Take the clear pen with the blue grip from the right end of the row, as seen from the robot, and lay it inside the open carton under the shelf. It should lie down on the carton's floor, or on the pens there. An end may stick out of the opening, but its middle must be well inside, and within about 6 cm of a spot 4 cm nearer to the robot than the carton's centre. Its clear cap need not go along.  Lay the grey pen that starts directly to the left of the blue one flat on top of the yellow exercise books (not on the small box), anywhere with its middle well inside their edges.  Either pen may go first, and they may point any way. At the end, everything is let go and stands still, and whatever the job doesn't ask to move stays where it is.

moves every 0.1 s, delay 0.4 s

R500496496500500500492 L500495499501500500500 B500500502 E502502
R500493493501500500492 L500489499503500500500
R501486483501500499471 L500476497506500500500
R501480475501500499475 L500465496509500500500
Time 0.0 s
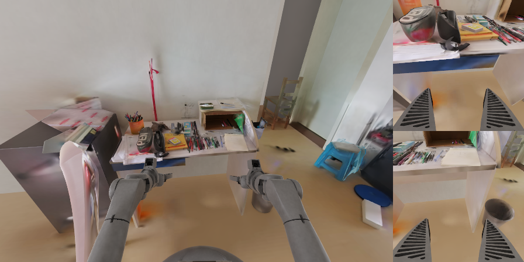C530 R559666407498567574600504499119e551605260 L448664409501564577600498500119e437605261 E500530

R501472467501500498460 L500455494512500500500
R502468462501500497467 L500450493513500500500
R501471465501500498460 L500447492513500500500
R502476469501500498477 L500447492513500500500
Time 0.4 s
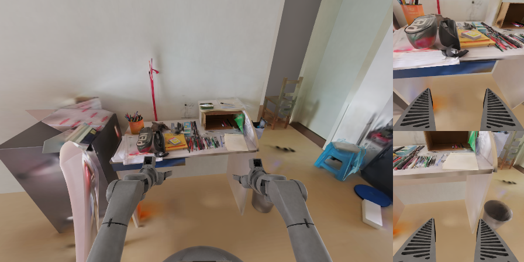C530 R559660403498565576600504499089e551606256 L448657409501559581600498500119e437606257 E500530

R501484477501500498483 L500453493512500500500
R501491485500500499494 L501459494510500500500
R501498492 L501472496507500500500
R501501496 L500481497505500500500
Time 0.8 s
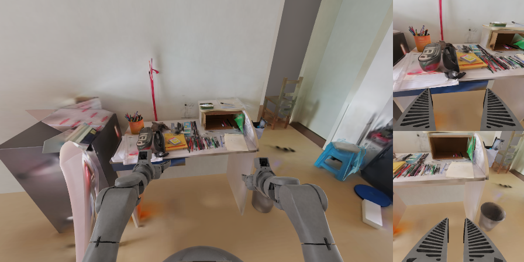C530 R560646389500563578600501499024e551607245 L448633407501541591600498500119e437607246 E500530

R501502498 L501492498
L501497499
hold
hold
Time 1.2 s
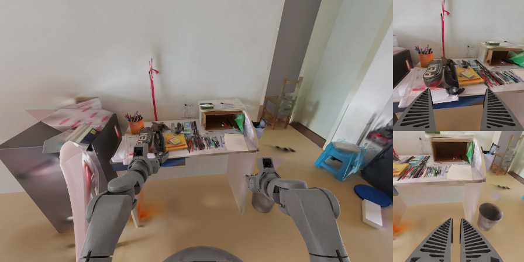C530 R560643386500563578600501499017e551607241 L447620405501531595600498499119e437607241 E500530

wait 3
B505500501
B510501502
B515501503
B519501504
B520502505
B521502505
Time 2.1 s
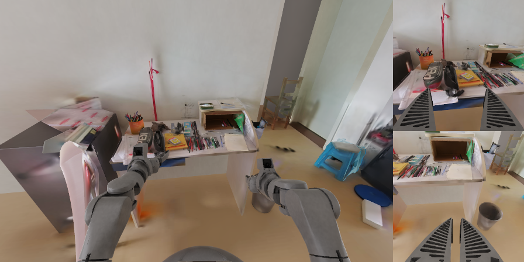C530 R560644386500563578600500499017e551607242 L448620405501530595600498499119e437607241 E500530

B521502505
B521503505
B521503504
B521503504
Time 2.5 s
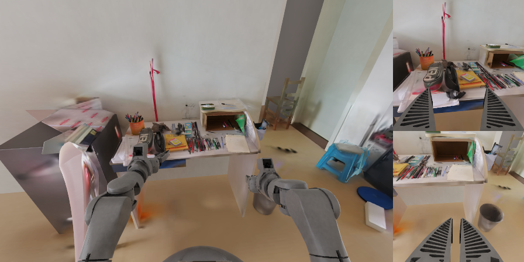C530 R558645389501563578600500499017e548608244 L445621409501530595600498499119e434608244 E500530

B521503505
B521503505
B522503505
B522504505
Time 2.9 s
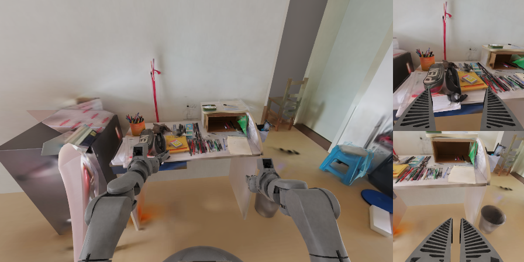C530 R558644389499563578600500501017e551607244 L445619406500530595600498501119e437607241 E500530

B522504505
B521504505
B521503504
B521503504
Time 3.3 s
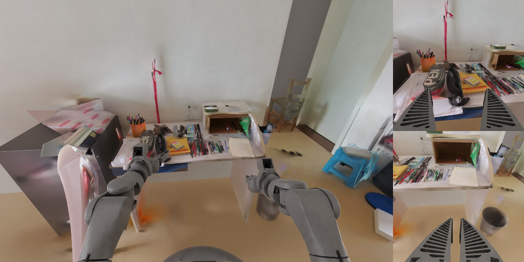C529 R560639389500563578600500499017e551602244 L448615408501530595600498499119e437602243 E500530

B521503504
B521503505
B521504505
B521504505
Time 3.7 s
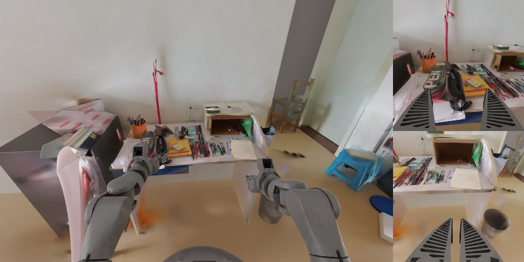C530 R558640389500563578600500499017e549603244 L445615408501530595600498499119e435603243 E500530

B521504505
B522503504
B522503504
B522503504
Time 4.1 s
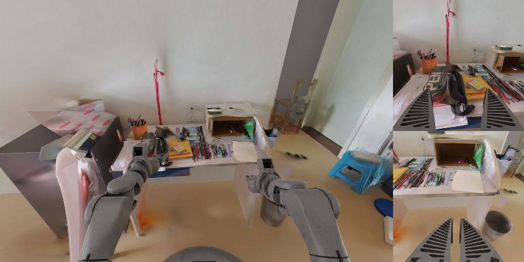C530 R563641392500563578600500500017e554604247 L450616410501530595600498500119e440604245 E500530

B522503505
B521503505
B521504505
B521504505
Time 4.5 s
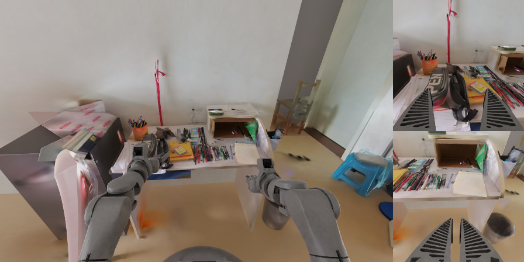C530 R561641387501563578600500498017e551604243 L449617408502530595600498499119e437604243 E500530

B521504505
B521503504
B521503505
B521503505
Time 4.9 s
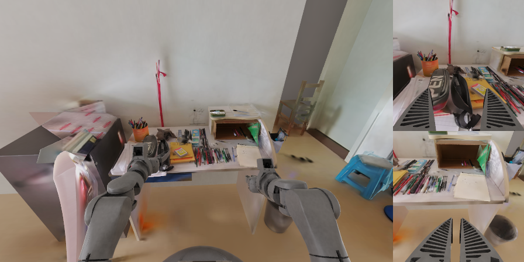C530 R561641388500563578600500500017e553604244 L449617407500530595600498500119e439605242 E500530

B522503505
B522504504
B522504504
B522504505
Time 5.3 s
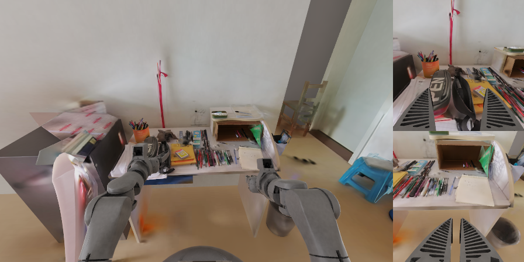C530 R563639389500563578600500500017e554602244 L450615408500530595600498500119e441602243 E500530

B521503505
B521503505
B521503505
B521503504
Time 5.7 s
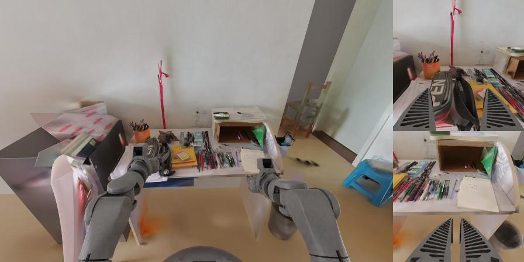C530 R557640390500563578600500500017e549603245 L444616408500530595600498501119e435603243 E500530

B521503505
B522503504
B522504504
B522504505
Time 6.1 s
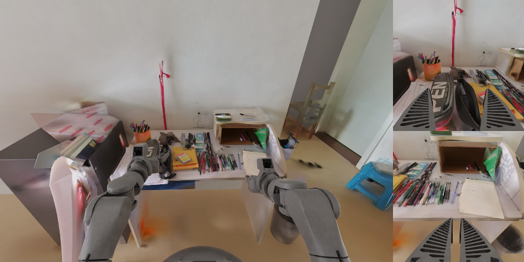C530 R560640387501563578600500498017e550603243 L448616407502530595600498499119e436603243 E500530

B522504505
B521503505
B521503505
B516503503
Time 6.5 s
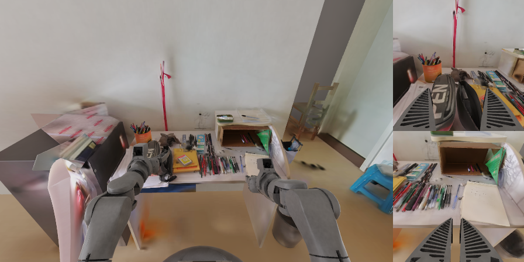C529 R562640390501563578600500499017e552603245 L449616409501530595600498499119e438604244 E500530

B511503502
B507502501
hold
hold
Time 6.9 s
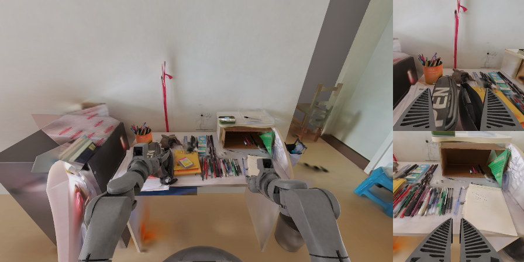C530 R562645387500563578600500500017e553608241 L449621405500530595600498500119e439608240 E500530

hold
hold
R499503505500504500500
R497507510501509500500
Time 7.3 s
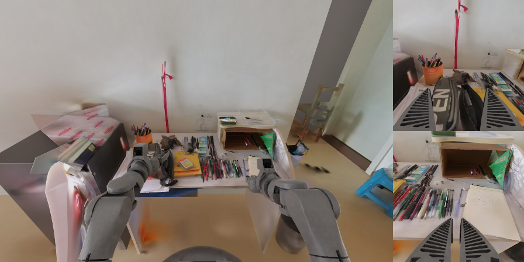C530 R564640389500563578600500499017e553603244 L452616408501530595600498500119e441604243 E500530

R492506514501511501500
R492505514501511501500
R495503516501506501500
R497504516
R502501513
R501499510e509503507
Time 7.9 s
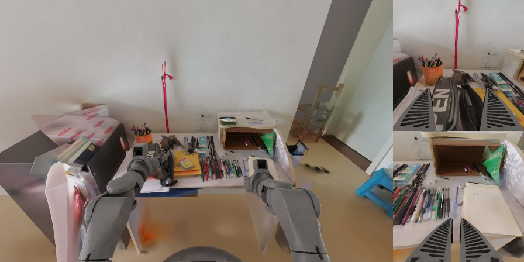C530 R564644392512563576599499485017e546601246 L452616408501530595600498500119e441604243 E500530

R501498507e511503505
R504497505
R502497504
R501498504
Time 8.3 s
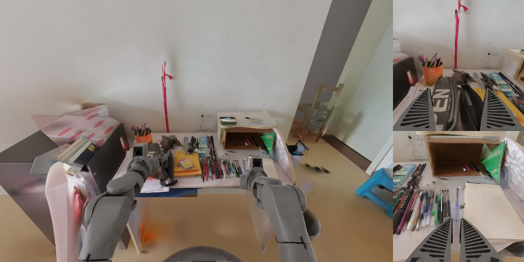C530 R563646396512563576599500484017e543600249 L452616408501530595600498500119e441604243 E500530

R501499506
R501499507
R500499506
R499500503e508502501
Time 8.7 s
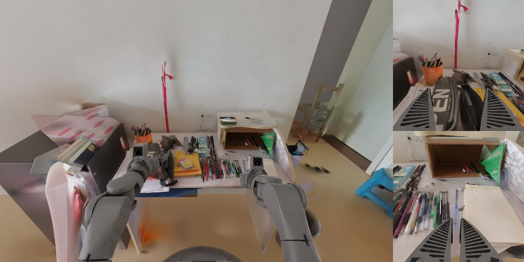C530 R564646397513563577599500484017e546601251 L452616408501530595600498500119e441604243 E500530

R499500502501500501495e508502500
R500500502501500500495
R499500501500500500493
R498500501500500500494
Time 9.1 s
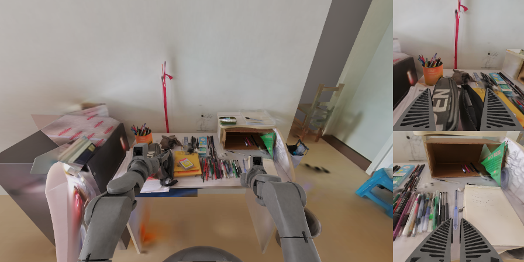C530 R565646399512563577599500484017e547601252 L452616408501530595600498500119e441604243 E500530

R498500501500500500495
R498499501500500501495
R498499501500500501495
R498496501500500501505
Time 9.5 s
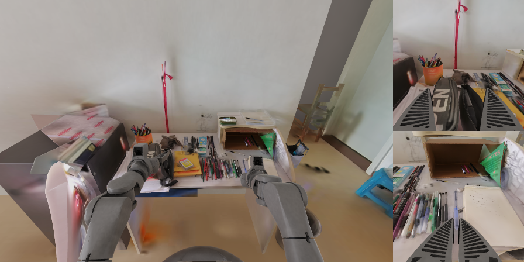C530 R565646399513563577599500483010e548602252 L452616408501530595600498500119e441604243 E500530

R498493501
R498486502
R499482502
R499483502
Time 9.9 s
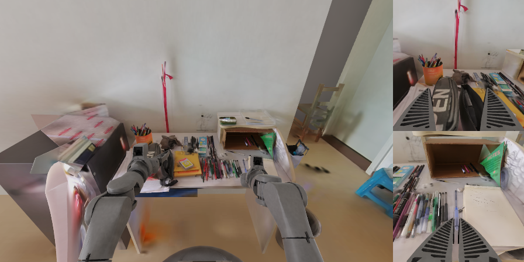C530 R565646399513563577599500483010e548602252 L452616408501530595600498500119e441604243 E500530

R499487502
R499492502e505501503
R499496502e505501502
R501497502
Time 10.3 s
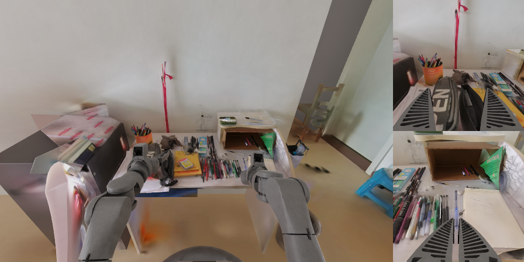C530 R565641399513563577599500484010e548602253 L452616408501530595600498500119e441604243 E500530

R500498502
R499498502
R499498501
R499498501
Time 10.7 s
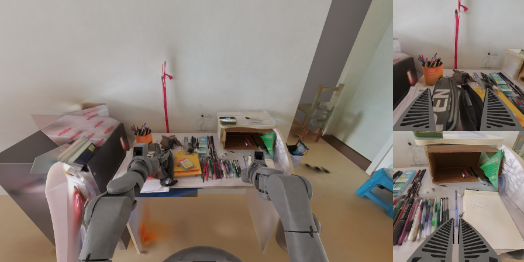C530 R565640399513563576599501483010e548602254 L452616408501530595600498500119e441604243 E500530

R499498501
R499498501
R499498501
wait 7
R501500507500499500500
R503500514
R509501530500497499500
R512500544500495500500
R518496556501495500500
R519495563502495499500
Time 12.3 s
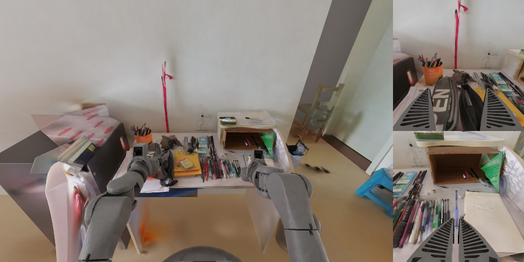C530 R565639401512563577599501484010e550601259 L452616408501530595600498500119e441604243 E500530

R520494565502495499500
R520494565501495499500
R516495557501495499500
R512496549501496500500
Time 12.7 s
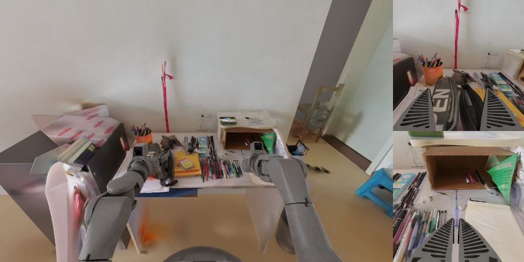C530 R568641418506564577600501491010e556599272 L452616408501530595600498500119e441604243 E500530

R509501539
R506504533
R502505524
R501504519
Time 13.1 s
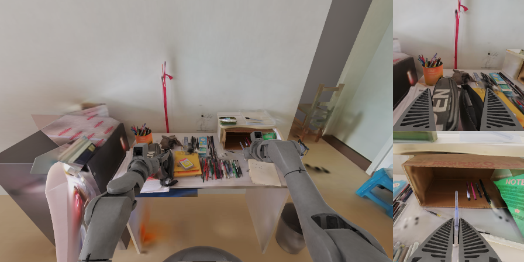C530 R574642440501564577600501499010e564590292 L452616408501530595600498500119e441604243 E500530

R499502511
R500499505
R500499502
hold
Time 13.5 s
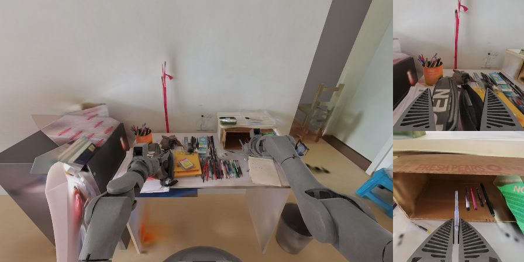C530 R576645452500564577600501499010e565582302 L452616408501530595600498500119e441604243 E500530

hold
R499499501501500499514
R499500501501500499508
R499501499
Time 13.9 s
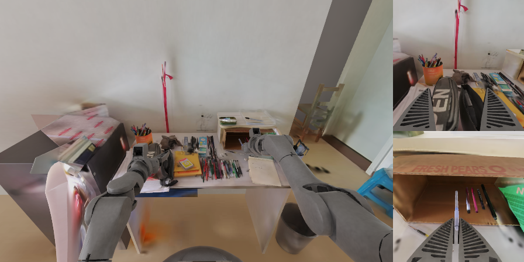C530 R576645453500563577600501499010e565580304 L452616408501530595600498500119e441604243 E500530

R501502498
R501503498
R501503498
R501498493
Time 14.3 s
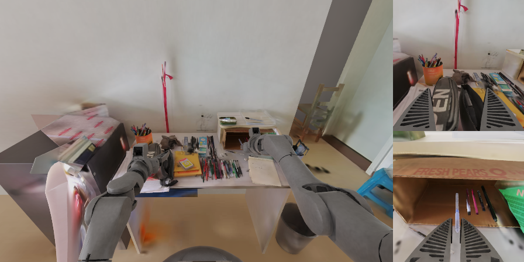C530 R575644454500562578600501499019e565580304 L452616408501530595600498500119e441604243 E500530

R501493488
R499491472
R496489459
R488498444
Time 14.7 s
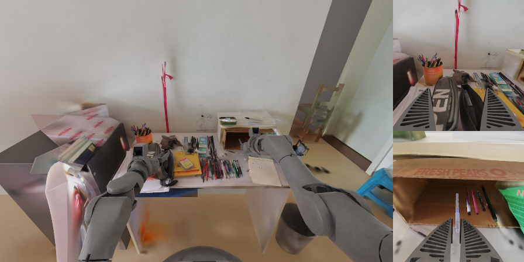C530 R575643454500562578600501499018e565581303 L452616408501530595600498500119e441604243 E500530

R482506435
R478512429
R478511428
R479510430
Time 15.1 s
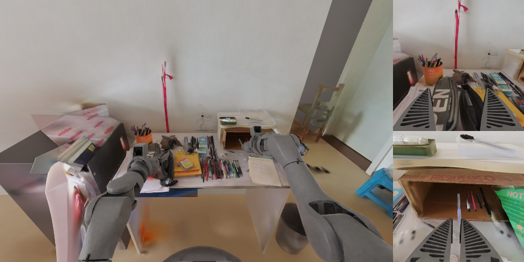C530 R573635441501561579600500499018e564591290 L452616408501530595600498500119e441604243 E500530

R479510432
R483514443
R490517453
R497516467
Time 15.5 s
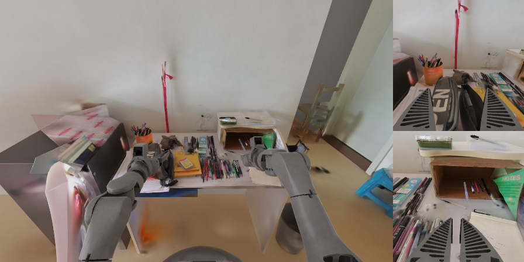C530 R565636414501561579600500499018e561600269 L452616408501530595600498500119e441604243 E500530

R499514477
R501508488
R501504494
R502501498
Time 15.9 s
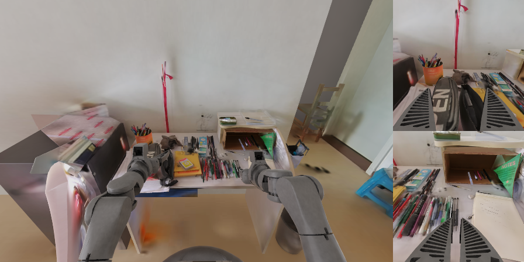C530 R559640398500562578600501499018e558604252 L452616408501530595600498500119e441604243 E500530

R502501499
R502501499
R502501499
hold
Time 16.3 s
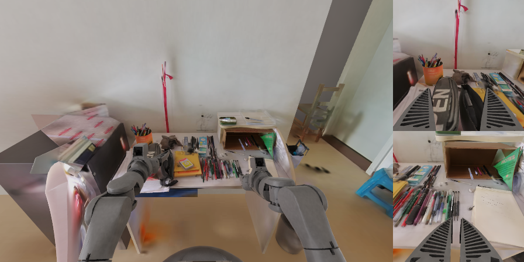C530 R559642393500563578600501499018e558604247 L452616408501530595600498500119e441604243 E500530

hold
R502505506
R503510513500502500500
R502507515
R499502513
R499499511
R499499509
R500499504
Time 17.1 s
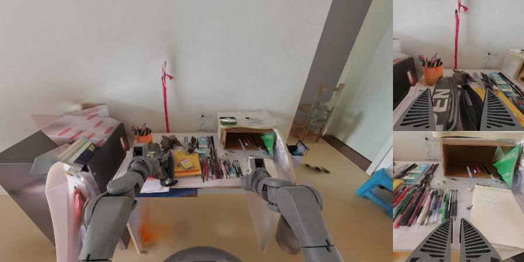C530 R560645396501563578600501498018e558604249 L452616408501530595600498500119e441604243 E500530

R501499501
R505499500
R509499500
R509500503
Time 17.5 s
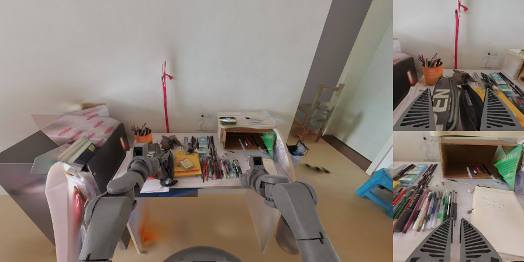C530 R560646399502563578600501497018e558604252 L452616408501530595600498500119e441604243 E500530

R505501506
R502499512
R501499515
R501499512
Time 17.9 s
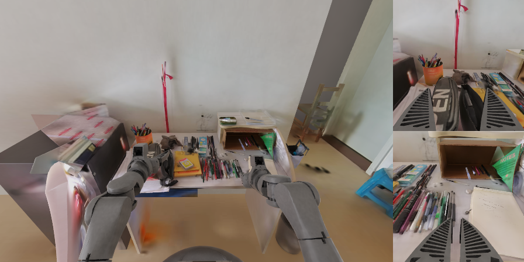C530 R563646399502563578600500497018e559604253 L452616408501530595600498500119e441604243 E500530

R500499508e506499509
R500500504e506500505
R501501502
R499501501
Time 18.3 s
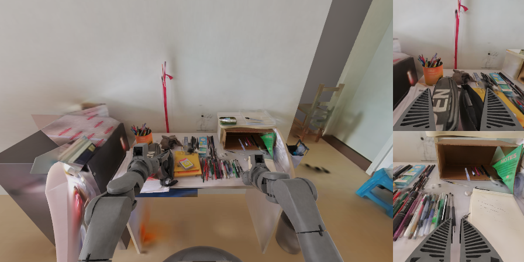C530 R563646404502563578600500497018e560604255 L452616408501530595600498500119e441604243 E500530

R498501501
R497501500500499500495
R497501500499499500495
R498501500499500500493
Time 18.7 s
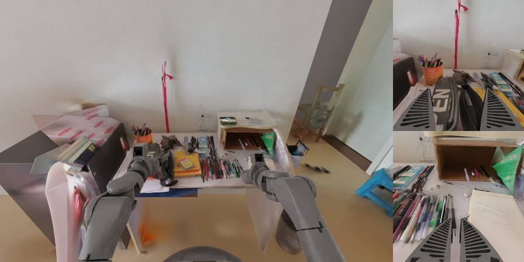C530 R564646405502562578600500497018e561604257 L452616408501530595600498500119e441604243 E500530

R498501500500500501494
R498501500500500501495
R498501500500500501495
R498501499500500501495
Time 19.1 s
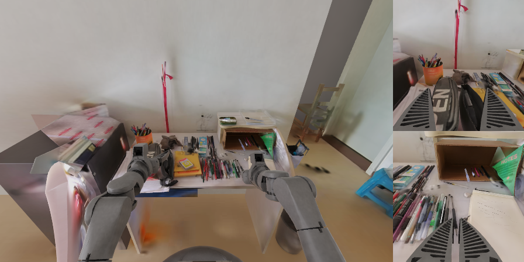C530 R564646405502563578600500497008e561604257 L452616408501530595600498500119e441604243 E500530

R498501499500500501495
R499497500499499501505
R499493500
R500485501
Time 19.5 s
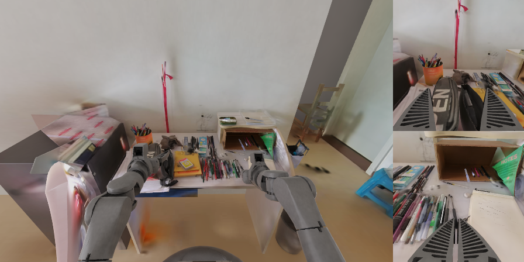C530 R564646405502562578600500497006e561603257 L452616408501530595600498500119e441604243 E500530

R500481501
R500483501
R500487501
R500493500
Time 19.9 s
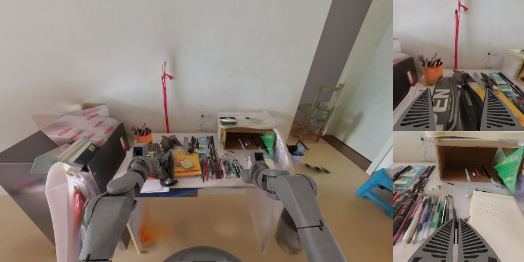C530 R563644405501563578600500498006e561603258 L452616408501530595600498500119e441604243 E500530

R500497500
hold
hold
hold
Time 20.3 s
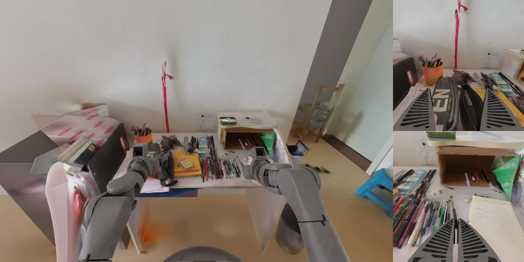C530 R563639405501563578600500498006e561603260 L452616408501530595600498500119e441604243 E500530

hold
hold
R493499503500499500500
R487498505500498500500
R468498509500494500500
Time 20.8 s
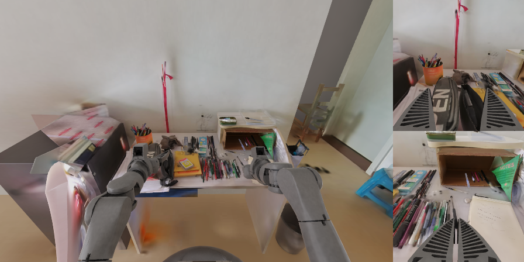C530 R563639405501563578600501498006e560603260 L452616408501530595600498500119e441604243 E500530

R456498512500491500500
R445496517500488500500
R440494520501487499500
R438493521501486499500
R439493522501487500500
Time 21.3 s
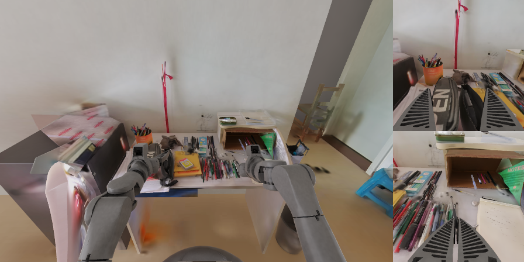C530 R552638408495563577600501505006e560602264 L452616408501530595600498500119e441604243 E500530

R440492522501487500500
R438491522501487500500
R447494519501489500500
R456496516501490501500
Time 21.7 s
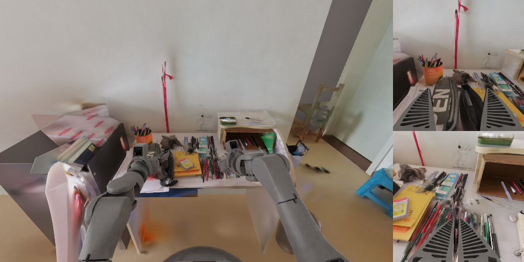C530 R530637413483563575598500522006e559600271 L452616408501530595600498500119e441604243 E500530

R468505511501494500500e497492515
R477512509
R485515506
R488513504
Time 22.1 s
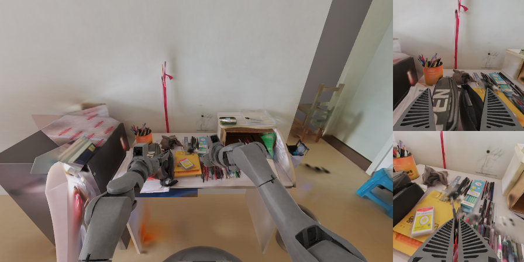C530 R508636420470563572592501538006e556595282 L452616408501530595600498500119e441604243 E500530

R494507502
R497502501
hold
hold
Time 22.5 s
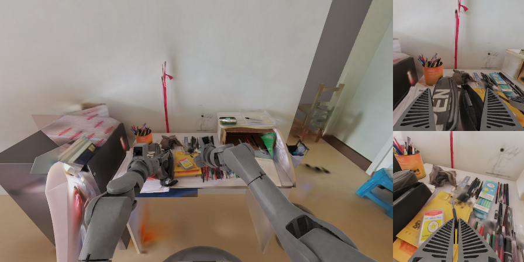C530 R499641423468563571591501541006e554593285 L452616408501530595600498500119e441604243 E500530

hold
R499500500500500500514
R500500500500500500512
R500501500500500500507
hold
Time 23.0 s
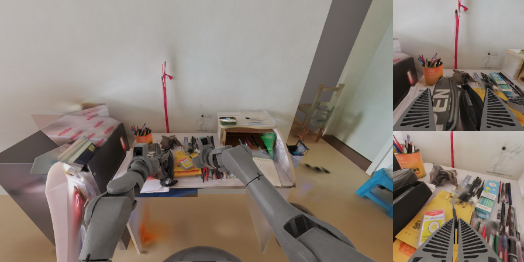C530 R498641423468563571591501541006e553593285 L452616408501530595600498500119e441604243 E500530

hold
hold
R502493498
R502486497
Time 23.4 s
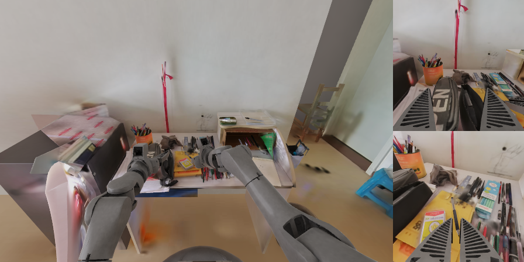C530 R498641423468563571591501541017e554593285 L452616408501530595600498500119e441604243 E500530

R508477486502500501500
R513471475503500502500
R517473464505500503500
R518476460506500503500
R515487467503500502500
R510495477501500501500
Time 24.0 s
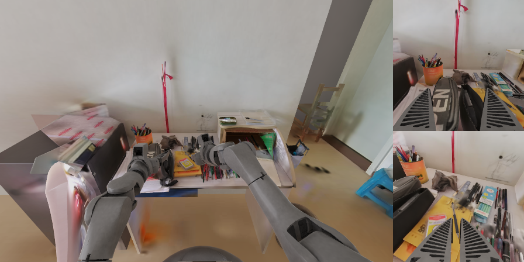C530 R500631419466559573591500541017e556596281 L452616408501530595600498500119e441604243 E500530

R505499488
R503503494
R502503497
R502503498
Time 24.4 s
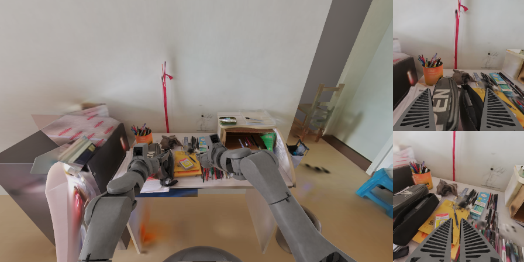C530 R505622408465553577591500541017e561601270 L452616408501530595600498500119e441604243 E500530

R502503498
R501503498
R501503498
R501503498
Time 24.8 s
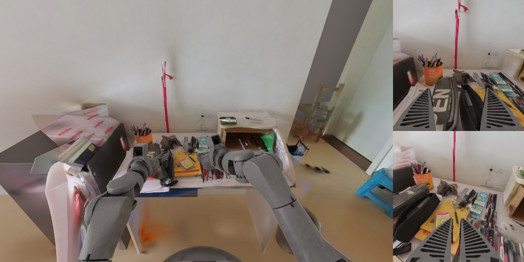C530 R505622407465553577591500542017e562601268 L452616408501530595600498500119e441604243 E500530

R501503498
R501503498
R501502499
R501501499
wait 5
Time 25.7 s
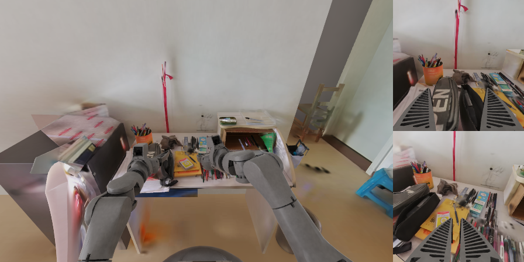C530 R505622407465553577591501541017e562601268 L452616408501530595600498500119e441604243 E500530

hold
hold
hold
hold
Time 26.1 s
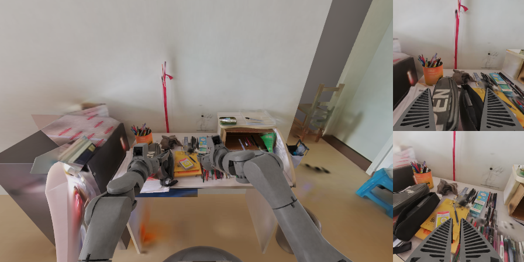C530 R505622407465553577591501541017e562601268 L452616408501530595600498500119e441604243 E500530

hold
hold
hold
hold
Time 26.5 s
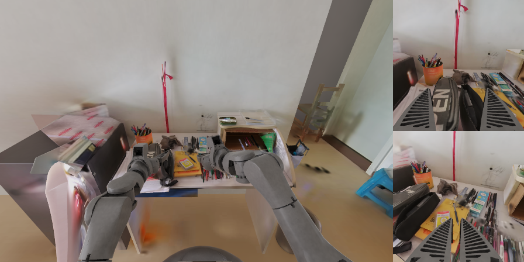C530 R505622407465553577591501541017e562601268 L452616408501530595600498500119e441604243 E500530

done
